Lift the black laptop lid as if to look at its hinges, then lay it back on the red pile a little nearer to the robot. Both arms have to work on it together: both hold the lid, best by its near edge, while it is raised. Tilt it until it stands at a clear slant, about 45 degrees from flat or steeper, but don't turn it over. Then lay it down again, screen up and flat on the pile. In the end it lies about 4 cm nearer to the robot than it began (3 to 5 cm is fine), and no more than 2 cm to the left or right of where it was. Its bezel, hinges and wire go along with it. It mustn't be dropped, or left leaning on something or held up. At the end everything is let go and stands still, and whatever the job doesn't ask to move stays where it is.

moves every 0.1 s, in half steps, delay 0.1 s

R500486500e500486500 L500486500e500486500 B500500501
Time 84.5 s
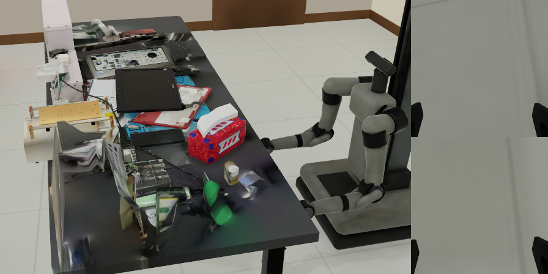C531 R525858761427568497478481596089e640802777 L553855622431565469480523595089e665801660

R501474496e500472498 L502474500e500472500
R499460496e498460498 L500462500e500460500
R499456496e498456498 L500456500e498456500
R499456496e498456498 L498454500e498454500
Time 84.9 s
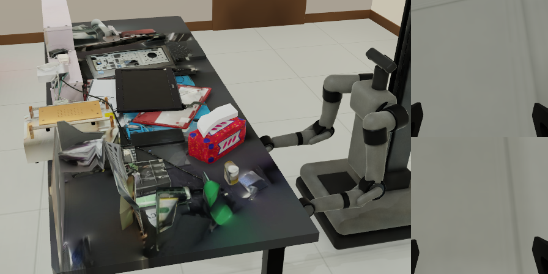C531 R525853761427568497478482596089e640798777 L554850622431566469480523595089e665797660

R498454498e498456500 L500456500e498454500
R498454498e498456500 L500456500e500456500
R498456498e498456500 L498454500e498456500
R498454498e498456498 L500456500e498454500
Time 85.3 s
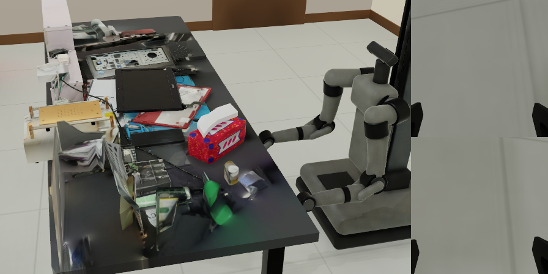C531 R525846761427568497478482596089e640791777 L554843622431566469480523595089e665790660

R498454498e498454498 L498454500e498454500
R499454496e498454498 L500454500e498454500
R499456496e498456500 L498454500e498456500
R498456498e498456500 L500456500e498456500
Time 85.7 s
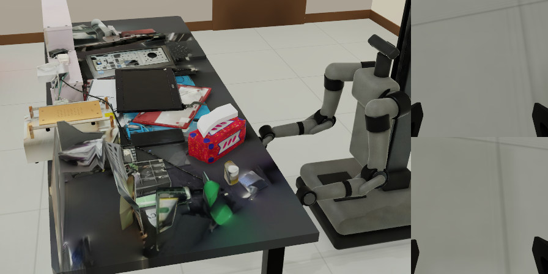C531 R525839761427568497478482596089e640784777 L554836622431566469480523595089e665783660

R498454498e498456498 L498456500e498456500
R499454496e498456498 L500456500e498454500
R499454496e498454498 L498454500e500454500
R498454498e498456500 L498454500e498454500
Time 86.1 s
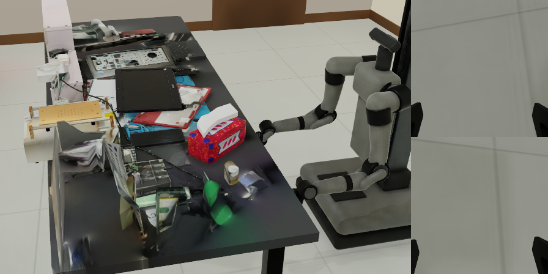C531 R525832761427568497478482596089e640777777 L554829622431566469480523595089e665776660

R498456498e498456500 L498454500e498456500
R498456498e498456498 L500456500e500456500
R498454498e498456498 L500454500e500454500
R499454496e498454498 L498454500e498454500
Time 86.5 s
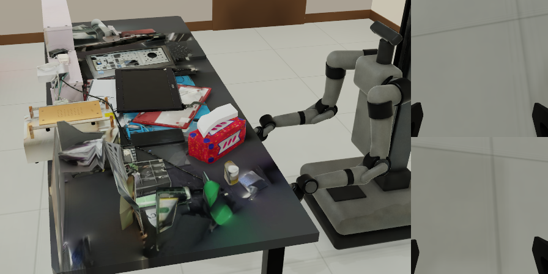C531 R525825761427568497478482596089e640770777 L554822622431566469480523595089e665769660

R499456496e498456500 L500456500e498454500
R498456498e498456500 L498454500e498456500
R498454498e498456500 L498454500e498456500
R498454498e498456498 L498456500e498454500
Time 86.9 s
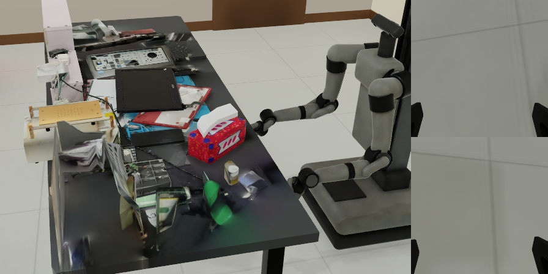C531 R525818761427568497478482596089e640763777 L554815622431566469480523595089e665762660

R498454498e498454498 L500454500e500454500
R499454496e498454498 L500454500e500456500
R499456496e498456500 L498454500e498456500
R499456496e498456500 L500456500e498456500
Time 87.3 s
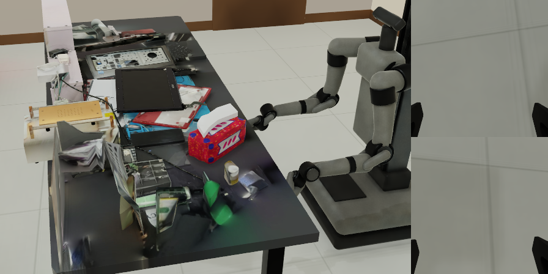C531 R525811761427568497478482596089e640756777 L554808622431566469480523595089e665755660

R498456498e498456498 L500456500e498456500
R498454498e498456498 L498456500e498454500
R499454496e498456498 L500456500e498454500
R499456496e498454500 L500454500e500454500
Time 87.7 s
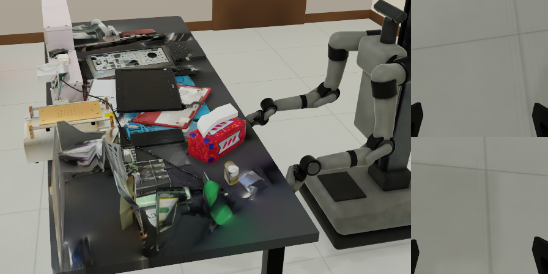C531 R525804761427568497478482596089e640749777 L554801622431566469480523595089e665748660

R498454498e498456500 L498454500e498454500
R498454498e498456498 L500456500e498456500
R499456496e498456498 L498454500e498456500
R499456496e498456498 L498454500e498454500
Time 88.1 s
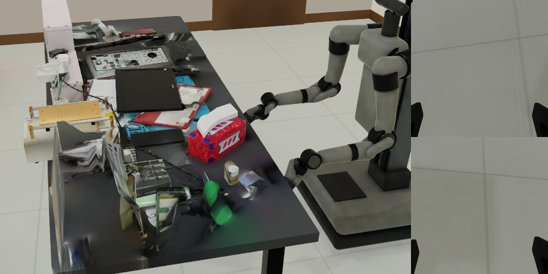C531 R525797761427568497478482596089e640742777 L554794622431566469480523595089e665741660

R498456498e498456500 L498454500e498454500
R498454498e498456500 L500456500e500456500
R498454498e498456500 L500456500e500456500
R498454498e498456498 L498454500e498454500
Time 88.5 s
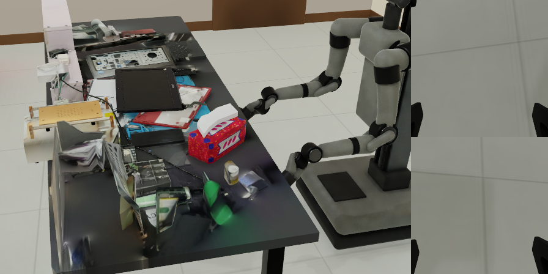C531 R525790761427568497478482596089e640735777 L554787622431566469480523595089e665734660

R497454495e498454498 L500456500e498454500
R499454496e498454498 L500454500e498454500
R498454498e498456500 L498454500e498454500
R498454498e498456500 L500456500e498456500
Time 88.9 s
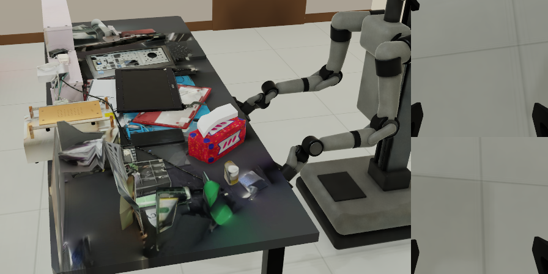C531 R525783761427568497478482596089e640728777 L554780622431566469480523595089e665727660

R498456498e498456500 L498456500e498456500
R499454496e498456498 L500456500e498456500
R498454498e498456498 L498454500e498454500
R498454498e498454498 L498454500e498454500
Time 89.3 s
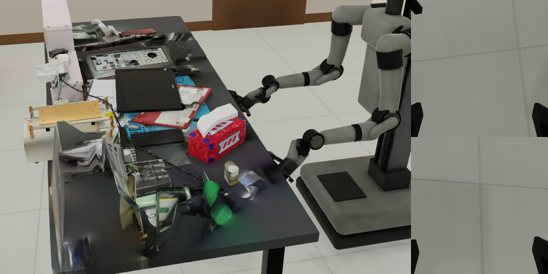C531 R525776761427568497478482596089e640721777 L554773622431566469480523595089e665720660

R499454496e498456500 L498454500e498454500
R499456496e498456500 L500454500e500456500
R498456498e498456498 L500456500e500456500
R498454498e498456498 L498456500e498454500
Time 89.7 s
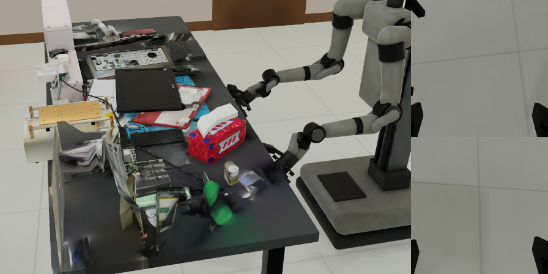C531 R525769761427568497478482596089e640714777 L554766622431566469480523595089e665713660

R499454496e498456498 L500456500e498454500
R498466498e498466500 L500466500e500466500
R498480498e498480500 L498480500e498480500
R498490498e498490498 L500492500e498490500
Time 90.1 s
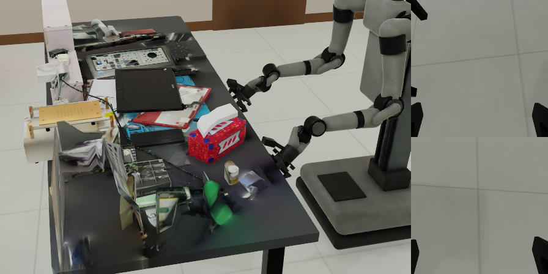C531 R525764761427568497478482596089e640709777 L554761622431565469480523595089e665708660

R498494498e498494498 L500494498e498494500
R499494496e498494498 L498494498e498494500
R499496496e498494498 L498496500e498494500
R498494498 L500496500
R498496498 L500496498
R498496498
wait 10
R516482493511490505460 L513482513489512502460
R532466487521480509460 L524466528481524502460
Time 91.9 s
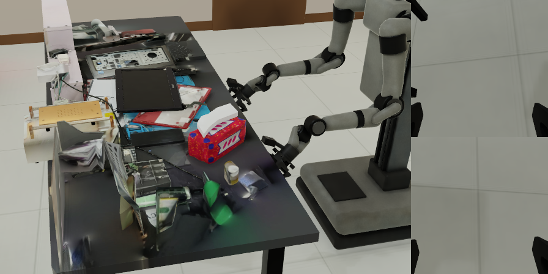C531 R525762760426567496476480595074e641708779 L553758623429564469482525595074e668707658

R540460484526474510465 L533466534475530501462
R543464493529476508485 L536472531474528498482
R536458487528476510500e530494541 L532464532473528500500
R533452483528476512500e524490538 L525458536475530501500
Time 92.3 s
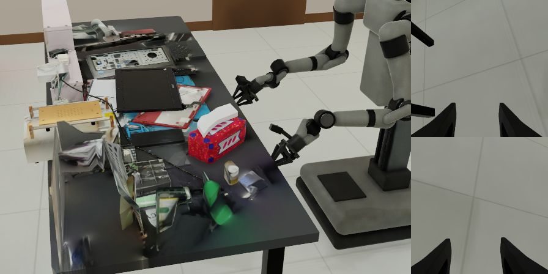C531 R532752756422562494463461584038e646707787 L559749629422557473499542591034e678706652

R532450476525474510500 L520454537475532501500
R530450474525474508500 L518452537475530501500
R524442477528476510500 L514446540475530501500
R521436470528474510500 L511444541475530501500
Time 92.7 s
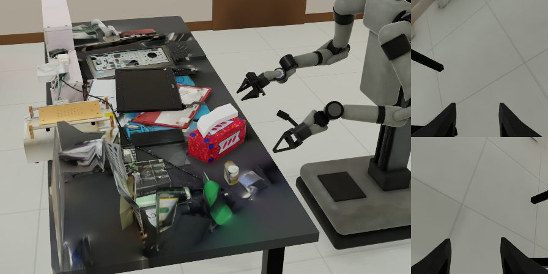C531 R539743750419558491452444568038e648703796 L561739637417552480516557581034e685701643

R515426469526474512500 L507440541473530502500
R511424470526474512500 L503438540473530502500
R510422465526474512500 L499432543475532501500
R508418465526474512500 L495424540475530503500
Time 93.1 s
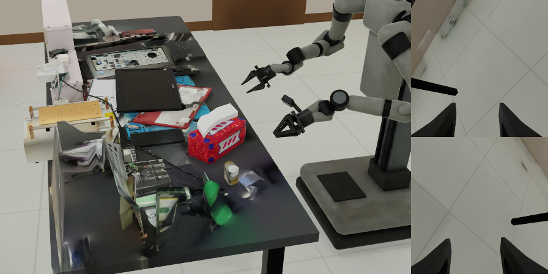C531 R542729743417555486446431547038e642695804 L562726646413548490531569565034e686693635

R504412462526474514500 L491420541473530502500
R501410459528476514500 L490422545473530502500
R499406457528476512500 L485414542473530502500
R496398454526474514500 L483410541475530503500e467422462
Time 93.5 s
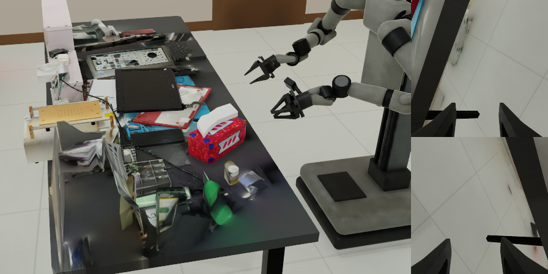C531 R544714733417552480444420523038e632682808 L560710655411545501541580544035e683681627

R490390455525474516500 L478406544474528505500e463420465
R490392453526476514500e441394497 L476402544472528504500
R489388448526476514500e443388489 L471396549472530504500
R483382449526476514500 L469394548474530505500
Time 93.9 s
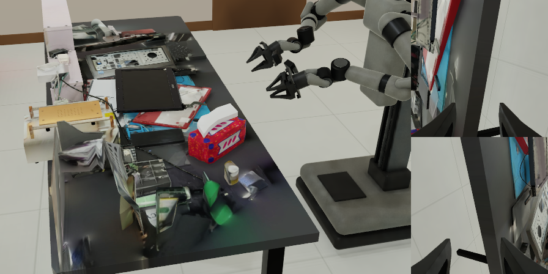C531 R544694722418550473449414499038e621665808 L555692664411545510546586521035e676669621

R486426472516486512500 L481434531485518503500e475452492
R494468489505494507500 L494474509493506503500e491472496
R503506497
R500506498 L501506496
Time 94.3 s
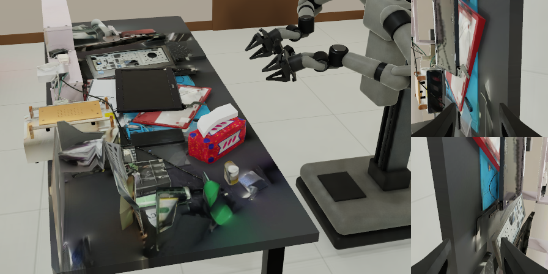C531 R542684720416547472453412490038e617655806 L553683669411544515545588511035e672663620

R500504498
hold
hold
hold
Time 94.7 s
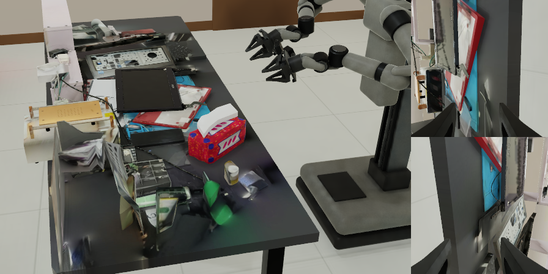C531 R542685719417548472453412490038e617655806 L553684669411544515546588511035e672663620

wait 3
B505500500
B510500499
B515499498
B518499498
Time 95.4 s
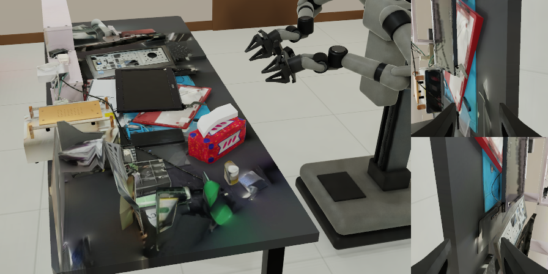C531 R540685719417548472453412490038e616655806 L551684668411544515546588511035e670663620

B519499498
B519498498
B519498498
B519498498
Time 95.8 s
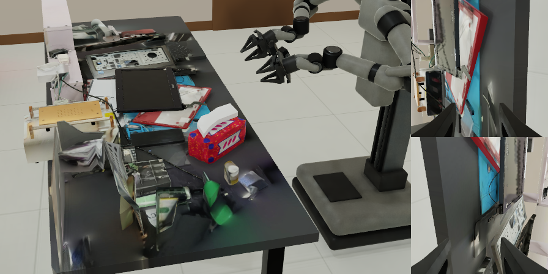C531 R535685719417548472453412490038e611655805 L546684668412544515546588511035e666663619

B519498498
B519498498
B519498497
B519498497
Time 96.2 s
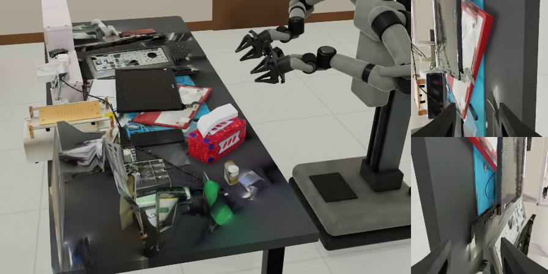C531 R531685719417548472453412490038e607655805 L541684668412544515546588511035e660663618

B519498497
B519498498
B519498498
B519498498
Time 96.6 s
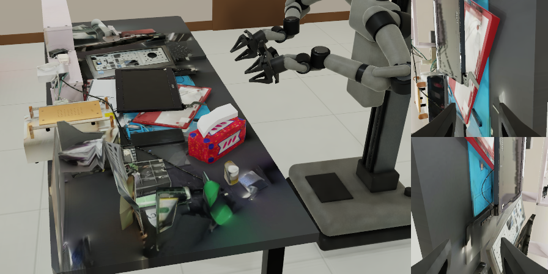C531 R526685719416548473453412490038e602655805 L536684668412544516546588510035e655663617

B519498498
B519498498
B519498497
B519498497
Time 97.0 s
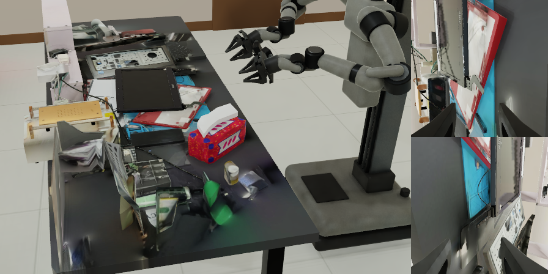C531 R521685719416548473453412491038e598655804 L531684668412544516546588510035e650663617

B519498497
B519498498
B519498498
B519498498
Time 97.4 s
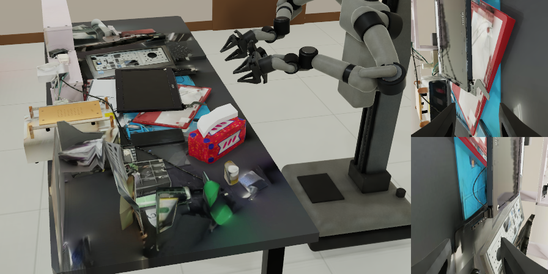C531 R516685719416548474453412491038e594655804 L526684668412544517546588510035e644663616

B519498498
B519498498
B519498497
B519498497
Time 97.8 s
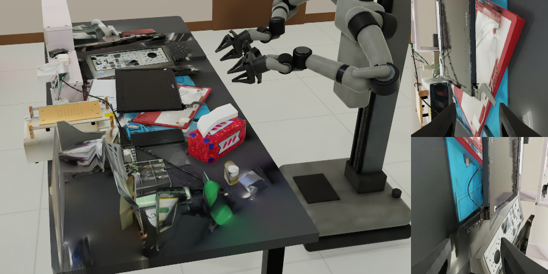C531 R511685719416548474453412491038e589655804 L521684668412544517546588510035e639663616

B519498497
B519498498
B519498498
B519497498
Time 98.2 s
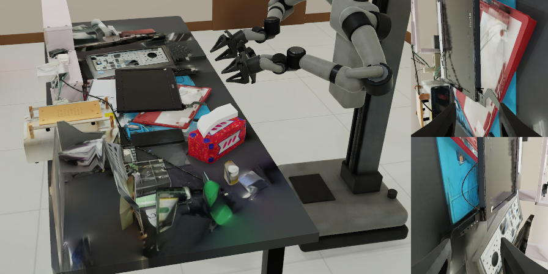C531 R506685719416548474453412491038e585655803 L516684668412544518546588510035e633663615

B519497498
B519498498
B519498497
B519498497
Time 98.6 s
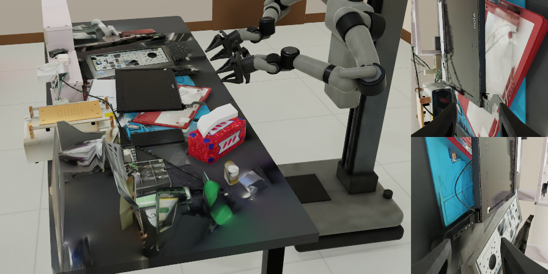C531 R501685719416548475453412492038e580655803 L510684668412544518546588509035e628663615

B519498498
B519498498
B519498498
B519498498
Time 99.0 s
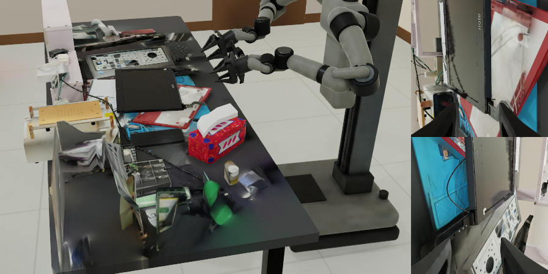C531 R497685719416548475453412492038e576655803 L505684668412544519546588509035e623663614

B515498498
B510498499
B505499499
hold
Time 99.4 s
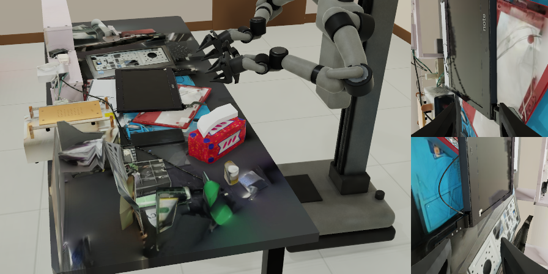C531 R493685719416548476453412492038e573655802 L502684668412544519546588509035e619663614

hold
hold
R480514497505514505500 L495500503502502502500
R459532493512526510500 L489502506503504505500
R451538479514528511500 L480506509503506507500
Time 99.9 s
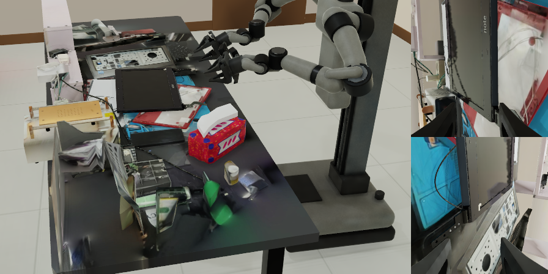C531 R489690721412546487455411492038e569658797 L501685669412543521545589509035e618663614

R446526474514526513500 L475506516505510509500e485506507
R467508480507514507500 L484502511505506507500e487494504
R469512478503510505500 L480502513505506507500
R454520486505512505500 L468500519506510511500
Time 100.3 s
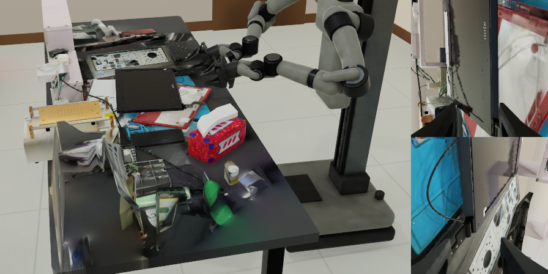C531 R480695718409541502459409490038e563663783 L497686670411537526541591508035e616665616

R460520485504510503500 L473506516505510509500
R467510482 L479504515505508509500
R465506482 L479502515505506509500
R468510488 L482506513505506507500
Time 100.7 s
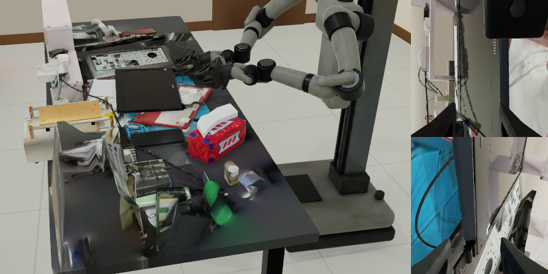C531 R472699716409540507459409490038e560665776 L492688673411531532536593509035e614669618

R478510488 L486502512503506505500e488504508
R482504489 L488500508501504504500e489500506
R484502489 L491496507
R485500491 L492494509503502505500
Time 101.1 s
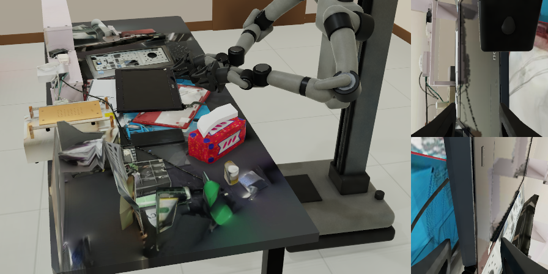C531 R467702715409540507459409490038e560667773 L490689674411529535534594509035e612671619

R487500492 L492496509
R487500492 L493498507502504502500
R487500494 L493498507
R491500492 L493498505
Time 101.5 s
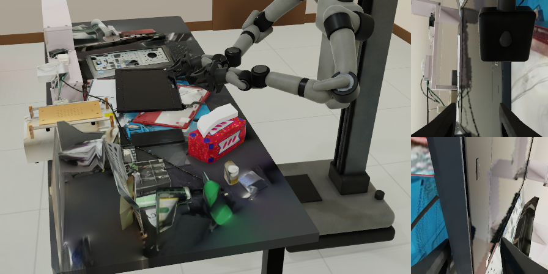C531 R464702714409540507459409490038e559668771 L489690674411527537533594510035e611672620

R497498493 L495492505
R499496496 L497492504
R498496498 L497494504
R498496498 L498494502
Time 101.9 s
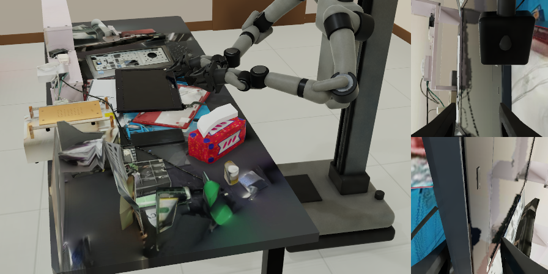C531 R464703713409540507459409490038e559668770 L488690675411527537533594510035e611672620

R500496498 L498494502
R500496498 L500494502
R500496498 L500496502
R500496498 L500496502
R500496498 L500496500
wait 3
R500496500500500502461 L500498500500500502509
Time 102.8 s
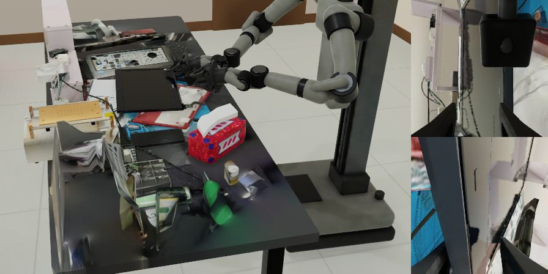C531 R464703713409540507459409490038e559668770 L488690675411526538532594510035e611672621

R500498500500500500461 L500498500500500502509
R500498500500500500477 L500498500500500500505
R502504500501500496480
R502504500501500496480
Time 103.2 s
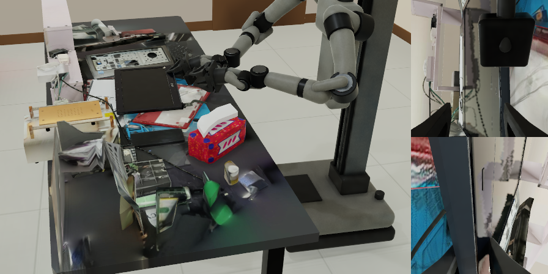C531 R464701713408538507462408490020e559668770 L488689675411526537532594510042e611672621

R502504500498500498480
R504496501500500502490 L495500503
R506490501499500504490 L489502504
R504474501498500512490 L478504508
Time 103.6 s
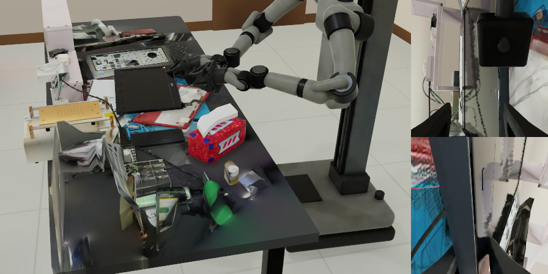C531 R464701713408538506462408490020e559668770 L487690675411526537531594510042e610673621

R502464500497500518490 L476508512
R502474502500500514490 L482506511500502500500
R499476506500500514483 L484504511
R497472508499500516484 L484504507
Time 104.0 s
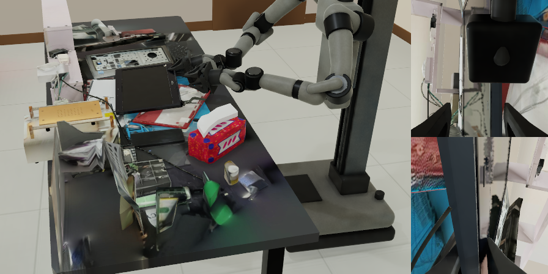C531 R465698711405531504469405492016e560670770 L483691676411525537531595510042e607675624

R497474508499502516484 L486502510
R497476508500502514486 L488504510
R497480506498500512486 L491502507
R497476506498500514487 L491504507
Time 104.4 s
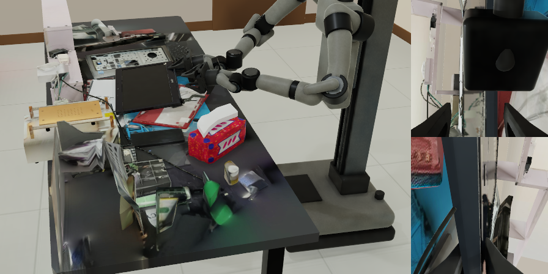C531 R465696712403525504475403493014e561672771 L480692677411525537531595511042e604676626

R495474505499500518490 L488504508
R497480506500502514490 L491502507
R497486506501502508489 L497500506
R497486506501502506489
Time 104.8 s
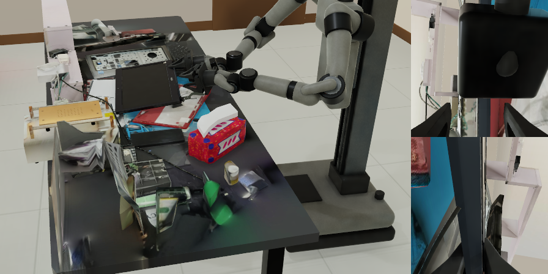C531 R465694712402519503481402494011e562674771 L479692678411525538531595511042e603676627

R497484506501502506489
R497484506
R497484504
R497486506
R497490506
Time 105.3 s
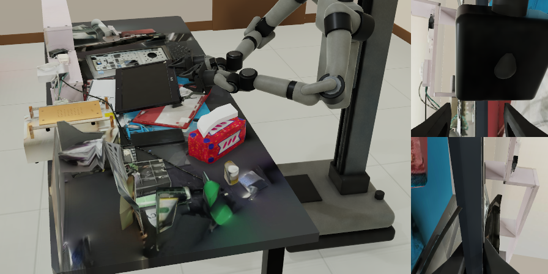C531 R465694712402518504482402493011e562674771 L479693678411525538531595510042e603676627

R497492506
R497492504
R500494500
R500494500
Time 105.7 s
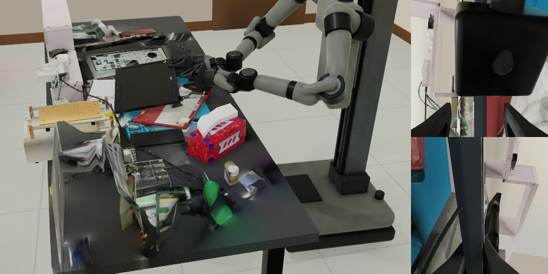C531 R464693712401517505483402493011e562674771 L479693678411525538531594510042e602677627

R500494500
R498494498
R500494498
R500494498
R500494498
R500496500
R500496500
R500496500
R500496500
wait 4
L484502501
L471504501500500502500
L469502501
L475496502
L486494500
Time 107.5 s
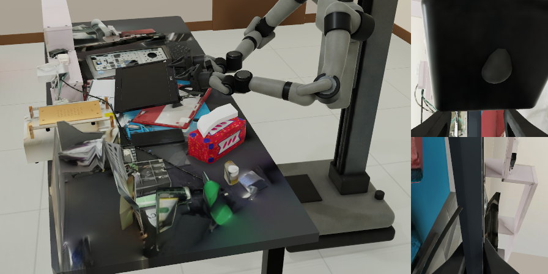C531 R464693712401517505483402493011e562674771 L474695678411526538532594509042e599677630

L488494500
L484494497
L482494497
L482492497
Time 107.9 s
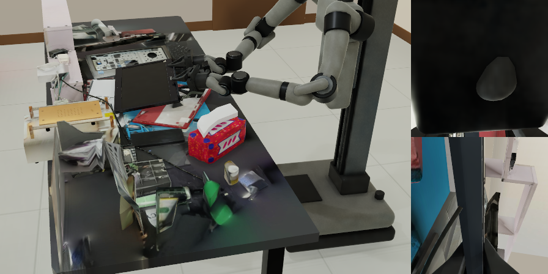C531 R464693712401517505483402493011e562674771 L471696679411526538532594509042e597678632

L483492495
L487492494
L493490495
L497490495
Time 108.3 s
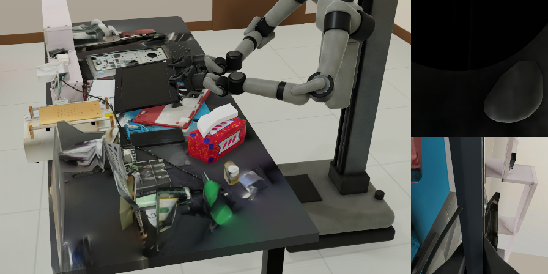C531 R464693712401517505483402493010e562674771 L469696679411526538532594509042e596678633

L497492495
L497492495
L497492493
L499492496
L498494498
L500496498
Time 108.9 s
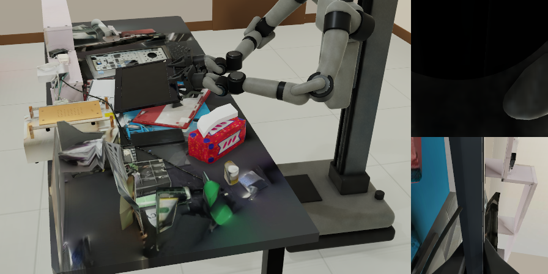C531 R464693712401516505483402493010e562674771 L469696679411525538531595510042e595678633

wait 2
L500498498500498500492
L500498498500498500492
L500498500500500500485
L500498502500500500485
L500500500500500500485
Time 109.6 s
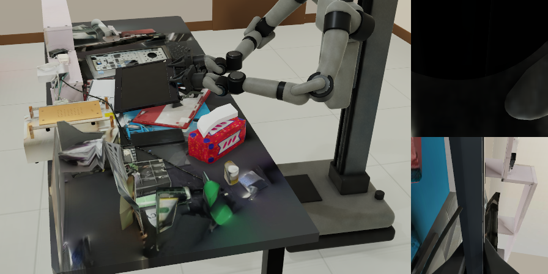C531 R464693712401516505483402493010e562674771 L469696679411525538531595510021e595678633

L500500500500500500487
L500498500500500500490
L502500500500500500491
L502500500502500500495
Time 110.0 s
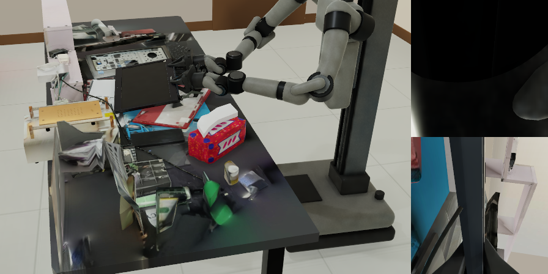C531 R464693712401516505483402493010e562674771 L469695679411525538531595509014e595678633

L500500500502500500495
R496486499499500494490 L498484498500498498495
R492472497500500488490 L497466495
R485444493502500474490 L489442496503500492490
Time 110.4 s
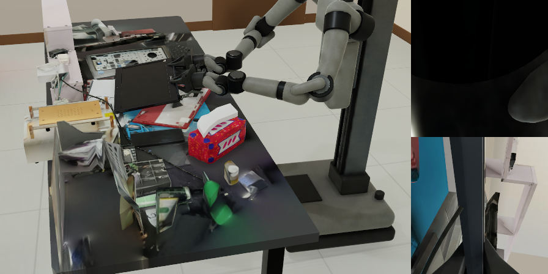C531 R464691712402520505480402493010e560669771 L468693678411525537531595510014e595676633

R481428493504500464490 L483426495504502489490
R473420493505500460490 L474416496504502478492
R471422493506500463490 L470418495505502470492
R463418492506500463490 L463414492506502465495
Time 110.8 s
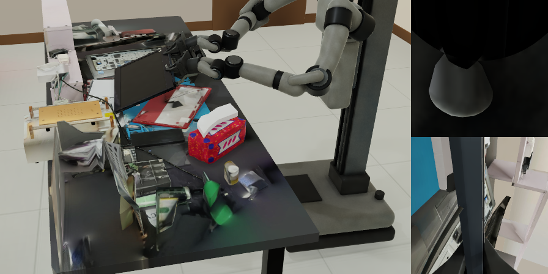C531 R459678711411545506455412489010e555650768 L464679677416537539544589512010e590668633

R461416493506502463490 L459410491506500463495
R465416492506502463490 L463410492506500465491
R469418493506502465490 L466412494508500467491
R481430495505502468490 L478424498507502471491
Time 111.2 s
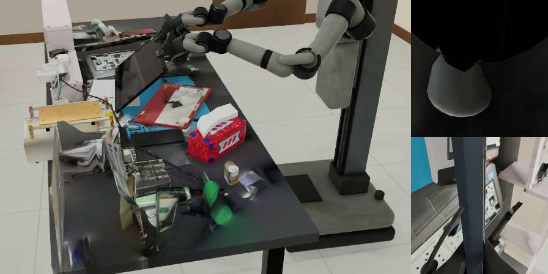C531 R452664709428568510431429486010e554633760 L457666676430557542568572515010e580656638

R494442497504502474490 L490432500504502474491
R500466498502500486490 L496456501502500486491
R498480498 L496472501
R498490500 L496486497
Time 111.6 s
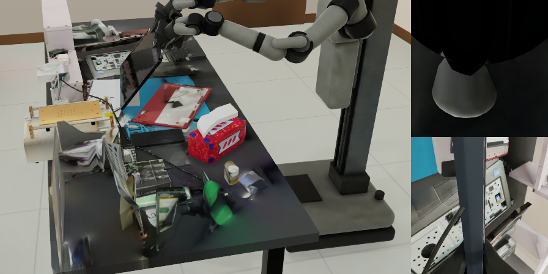C531 R451658709436576512423438485010e555626753 L456660676438565544576563515010e575647643

R498492502 L498486498
R497492504 L498486498
R497492504 L498486498
R500492502 L498488498
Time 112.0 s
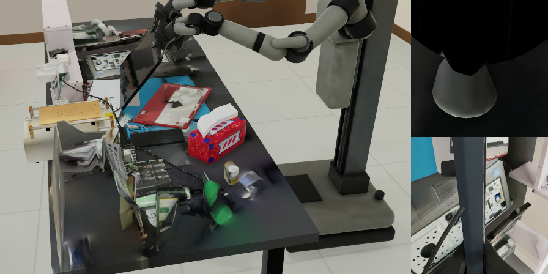C531 R451658709436576512423438485010e555626753 L456660676438565544576562516010e575647643

R500494500 L498488498
R500496498 L498492498
L498492498
L498494500
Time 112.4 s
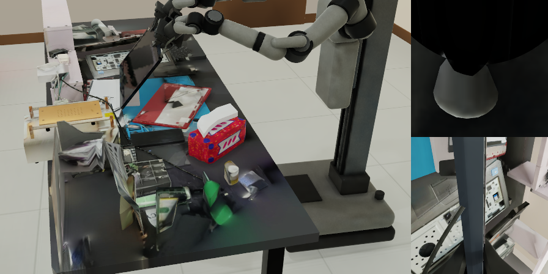C531 R451657709436576512423438485010e555626754 L456659676438565544576563516010e576648642

L500494500
L500496498
L498496498
hold
L500496500
L500494500
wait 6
R522510504499500508490 L520508503499500508491
R545522508498500514490 L541520509497502516491
R551542513497500520490 L549546511496502522491
R548562514496500522490 L549564509496500524491
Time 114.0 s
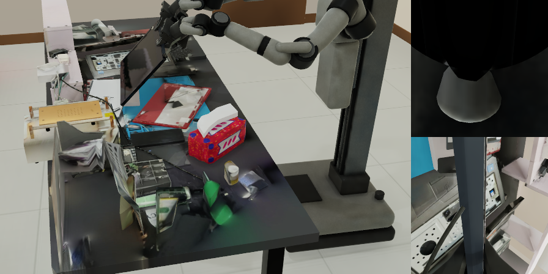C531 R457659711428568511431429486010e555628762 L461661677431558543569571515010e581653636

R541556511495498517490 L541560509497500520491
R535556510494498521490 L537558510496500522491
R533556510495500528490 L535556508495500530491
R529550507496500524490 L531554509496500526491
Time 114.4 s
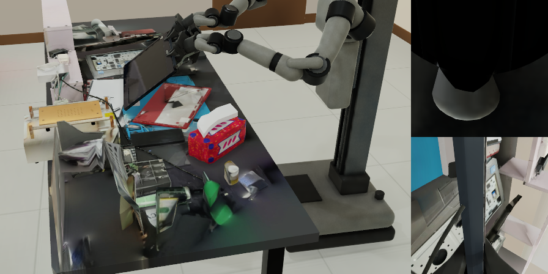C531 R464669712416554508445417488010e556639771 L469671678420545540554583513010e591663629

R531560511496500524490 L533566510496500524491
R532558512495500532490 L532560512495500532491
R527550511494500521490 L529556511496502522491
R523552510495500517490 L524558512498502512491
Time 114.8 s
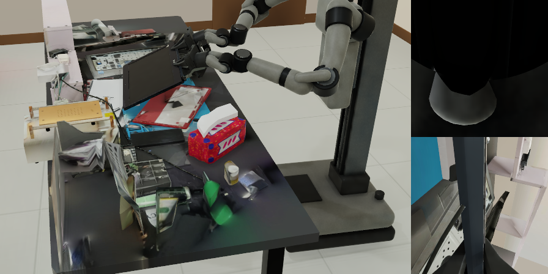C531 R470680713408538506462408490010e557653775 L474682679413531538538592511010e598671627

R519544507496500522490 L521546510498502514491
R521548510497502520490 L522554512500502510491
R515534509496502511490 L518542511501502504491
R511532506496502510490 L514534511
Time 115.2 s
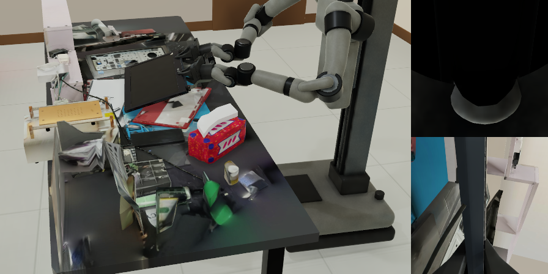C531 R472686713403525504475404492010e560665776 L477688679410523537529595509010e601675628

R509530506496502510490 L512536510
R510530504499500508490 L514536511
R507526505499500506490 L512534512
R507526505499500506490 L512534512501502494490
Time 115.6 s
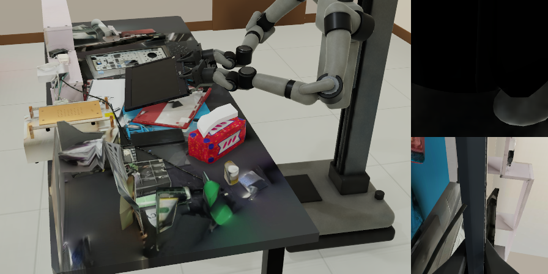C531 R473689713402518504482402494010e563671776 L478691680410522537527596509012e602677628

R507526505499500506490 L512536512501502494490
R507526505499500504490 L512538510503502494490
R505526505499502504490 L512536510503502492490
R505520505 L510532510503502492490
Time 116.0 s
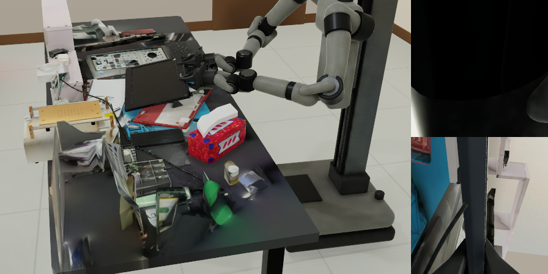C531 R474692713401513503487401495011e564675776 L478693680410522537527596509013e602678628

R503516505 L510528512501504492490
R503512505 L510524512501504492490
R503512505 L510524512503502492490
R503512505 L510522512503502494490
R503512505 L510524512503504492490
R503510505 L508520512501504494490
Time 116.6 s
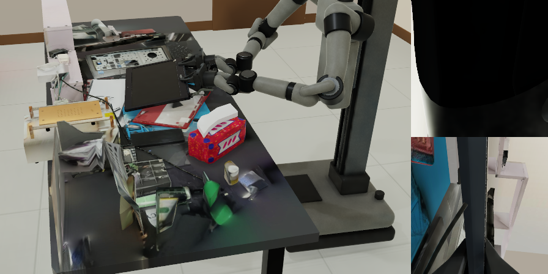C531 R474693713401512503488401495011e565676776 L478694680410522537527596509013e603678628

R501510504 L507516507
R501506504 L505512505
R502506502 L505512505
R499504504 L503508505
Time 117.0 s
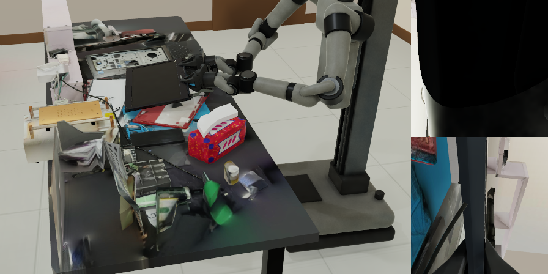C531 R474693713401512503488401495011e565677776 L479695680410523537528596509013e603678628

R499502504 L504508503
L502506502
L502504502
hold
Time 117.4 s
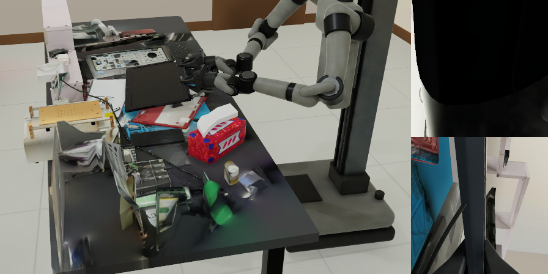C531 R474694714401513503487401495010e565677776 L479696680410523537529595509014e603678628

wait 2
R500498502500500500506 L502500500500500498520
L502500500500500498520
R500492498 L500494500500500502516
R499486494 L495478495499498506500
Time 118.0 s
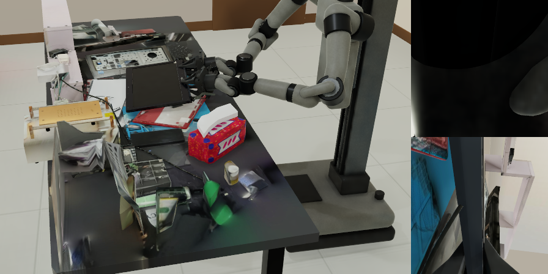C531 R475695715401514504486401495011e565677776 L480699681411526538532594510032e603679628

R499488496 L493478495499498506500
R499488494 L496482499
R499488494 L496486499
R499490496 L527480499
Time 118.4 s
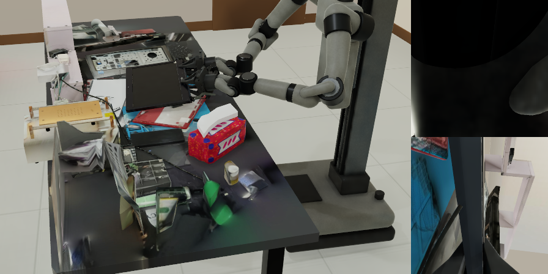C531 R474695715401514504486401495011e565677776 L480698681411526538532594510032e604678627

R498490498 L555472499
R498492498 L554482495
R502504500502500490500 L551496489
R504512503503500482500 L553494489
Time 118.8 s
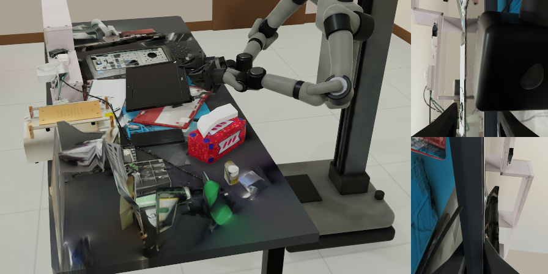C531 R474695715401515504485401494011e565676776 L489692681411524538529595509032e610675623

R501514504503500480500 L548492490
R503520505503500484500 L530498489
R507532505503502480500 L524502488
R511538506504502474506 L524498488
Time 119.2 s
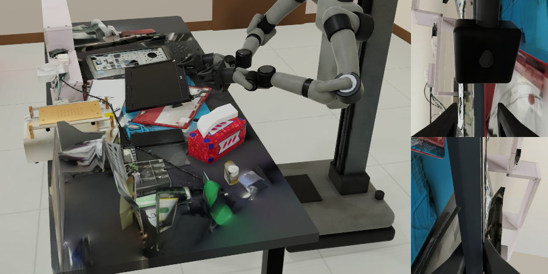C531 R474694715403522505477403492012e563671777 L496691680411524539530595509032e615671619

R511536504502500474500 L522494488
R509536506502500478506 L517496487
R511538506503502480500 L514498490
R513542504504502474506 L512498490e506472491
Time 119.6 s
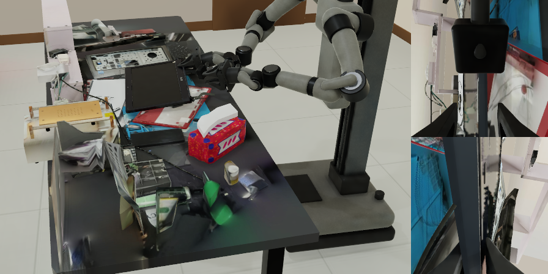C531 R474696715405532506468406491015e561667777 L500690678411525539530595509032e618668616

R513542504505502470500 L510498490e504470490
R511542506503502468506 L508498489
R511538506502500476500 L505498493
R511534506503500484506 L504500499
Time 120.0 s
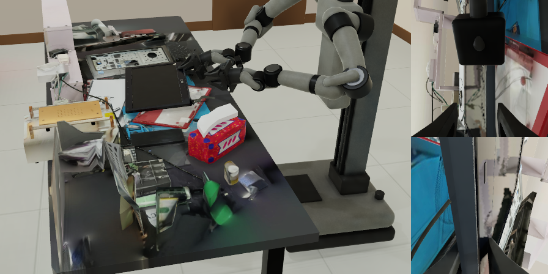C531 R475698715410543507456411490019e560664776 L501690676411524538530595509032e618665615

R511532506502500488500 L504498501
R509532506502500488500
R509530506502500490500
R509528506502500490500
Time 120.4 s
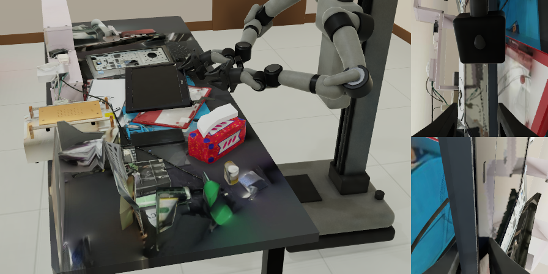C531 R475700715411545507454412490020e560663776 L501689676411524538530595509032e619665615

R507522505501500492506
R505516505
R504508503
R502506502
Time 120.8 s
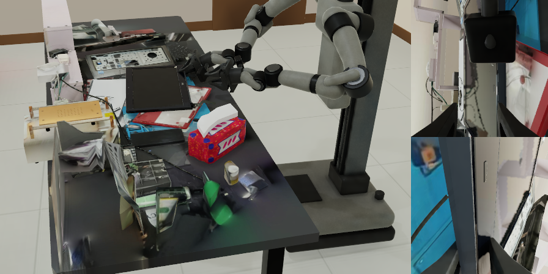C531 R476702715412548507452413489021e560663777 L502689676411524538530595510032e619664615

R502506502e504508501
R502504502
R502502500500500500506
hold
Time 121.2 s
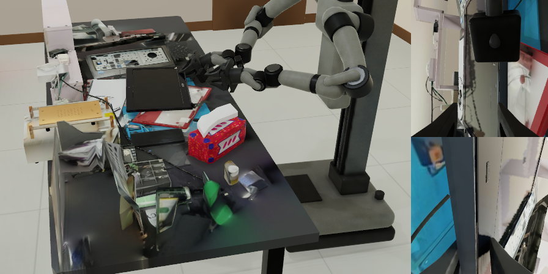C531 R476703715413548507451413489022e560664777 L502689676411524538530595510032e619664615

hold
R500494500
R500494500
R500494500
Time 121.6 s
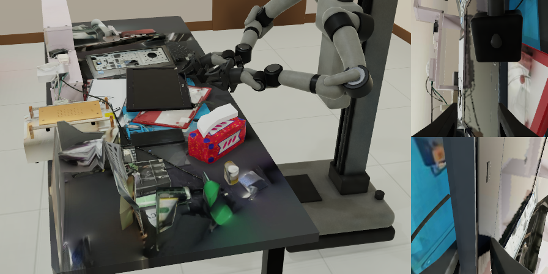C531 R476703715413549507451414489022e560664777 L502689676411524538530595510032e619664615

R498494500
R498494500
R498490500500500500518 L503494496
R498488500500500500518 L507492493
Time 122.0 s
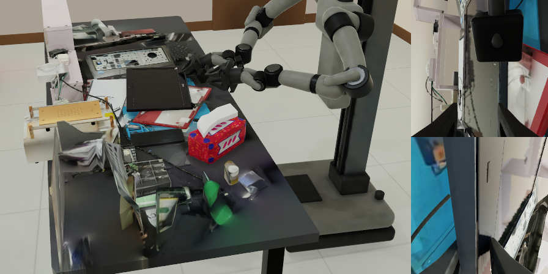C531 R476704716413550507450414489028e560664777 L502689676411525538530595510032e619664615

R496482499499500504511 L508490489
R495476495 L508490487
R495472495 L508490487
R495472495 L504490490e499468494
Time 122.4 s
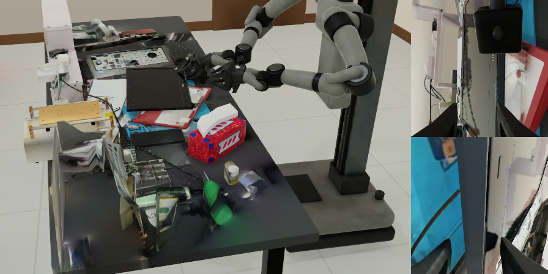C531 R477704716414551508449415489038e560664777 L504689674411525537531595510032e620661614

R495476495 L501494496e494476497
R493476493499500506500 L496490497
R493476493499500506500 L495492495
R493474493499500506500 L495492495
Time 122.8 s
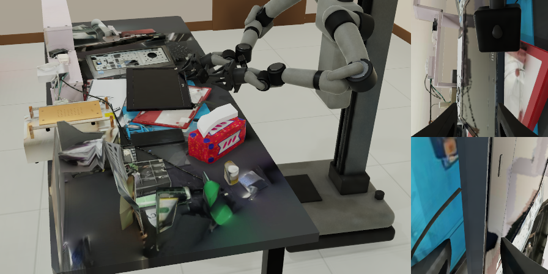C531 R477704717414551508449415489038e560664777 L505689675411525538531594510032e620658613

R495474493499500506500 L497492495
R495480495 L498492498
R497486495 L498494500
R499490496 L498496500
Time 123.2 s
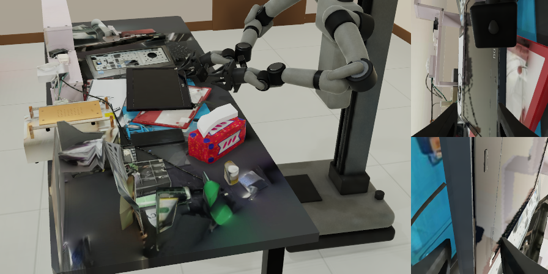C531 R476703717414550508450414489038e560663777 L504688674411525538531595510032e620658613

R499492496
R499494496
R498494498
R500494500
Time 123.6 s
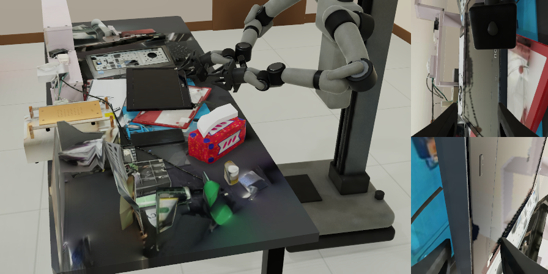C531 R476702716413549508450414489038e560663777 L504688674411525538531595510032e620657613

R500496502
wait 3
R524482500500498500500 L510492492
R549464498500496500500 L517486483
R535470498 L513488486
R531472509502488500500 L510492492
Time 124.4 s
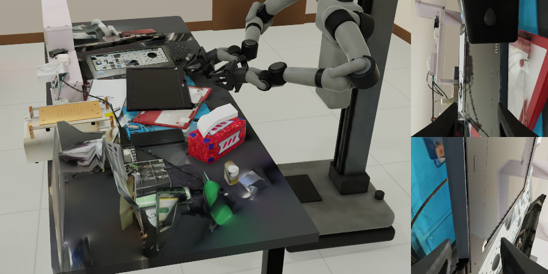C531 R483697714412548505452413488038e561660781 L506687671411525537531595510032e622655612

R540472513502478498500 L512490492
R542472513502476498500 L512488490e505466497
R524480514502486498500 L507492493e500470498
R521486510502488498500 L505492497
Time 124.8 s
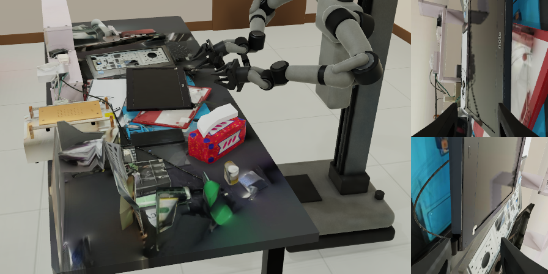C531 R489691716413548494454413482038e564655790 L507685670411524538530595510032e623651611

R522484504500486498500 L503496492
R519484505500486500500 L507498497
R513488508500490498500 L506498499
R511492506502492498500 L504498499
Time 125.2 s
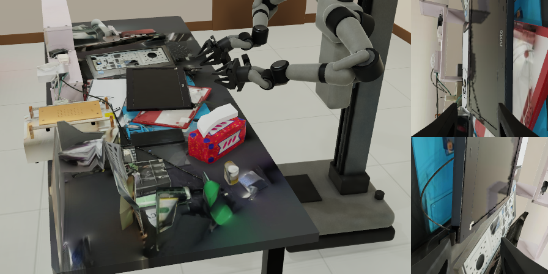C531 R493689717414549486455414477038e567651795 L508685669411525537530595510032e623649611

R511490504500492498500 L504498501
R512490502500492500500 L504498501
R510488504500492500500 L504496499e498482502
R508492503500494498500 L506496501e498480502
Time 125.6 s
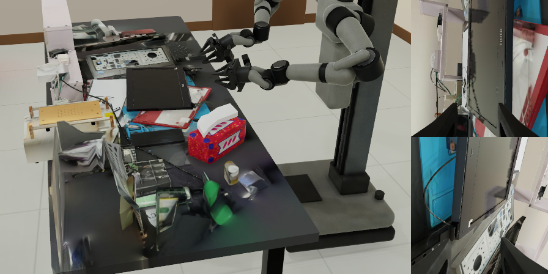C531 R496687717414549482456414475038e569649798 L508685669411525538531595510032e623648611

R504494503 L501494496
L499496496
L501500496
hold
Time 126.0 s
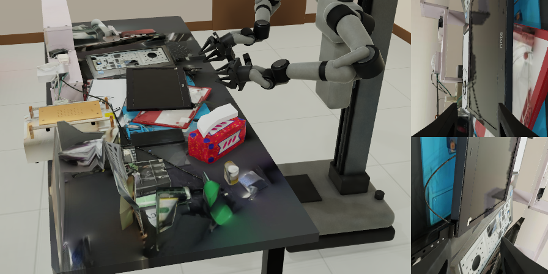C531 R496686718415549482456414475038e570649800 L508684669411524538530595510032e623646611

hold
hold
hold
hold
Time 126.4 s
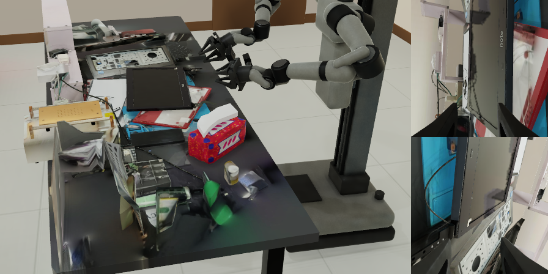C531 R496686718415549481456414474038e570648800 L508684669411524538530595510032e623646611

hold
hold
hold
hold
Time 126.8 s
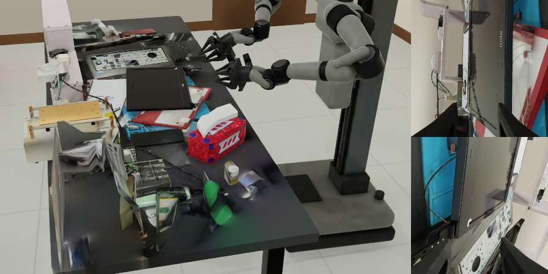C531 R496686717415549481456414474038e570648800 L509684669411524538530595510032e623646611

hold
hold
hold
hold
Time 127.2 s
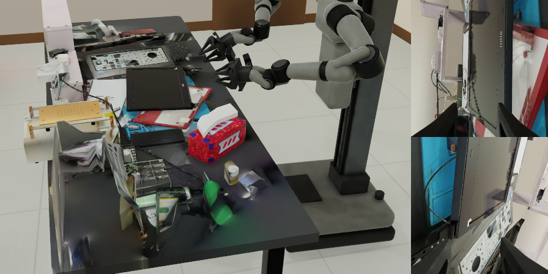C531 R496686717415549481456414474038e570648800 L509684669411524538530595510032e623646611

hold
hold
hold
hold
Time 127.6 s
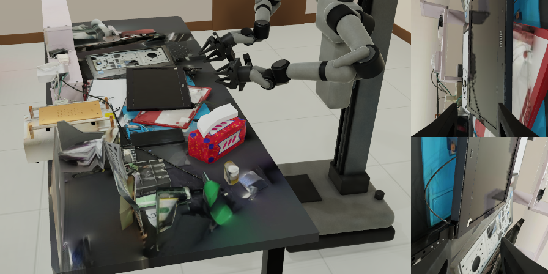C531 R496686717415549481456414474038e570648800 L509684669411524538530595510032e623646611

done
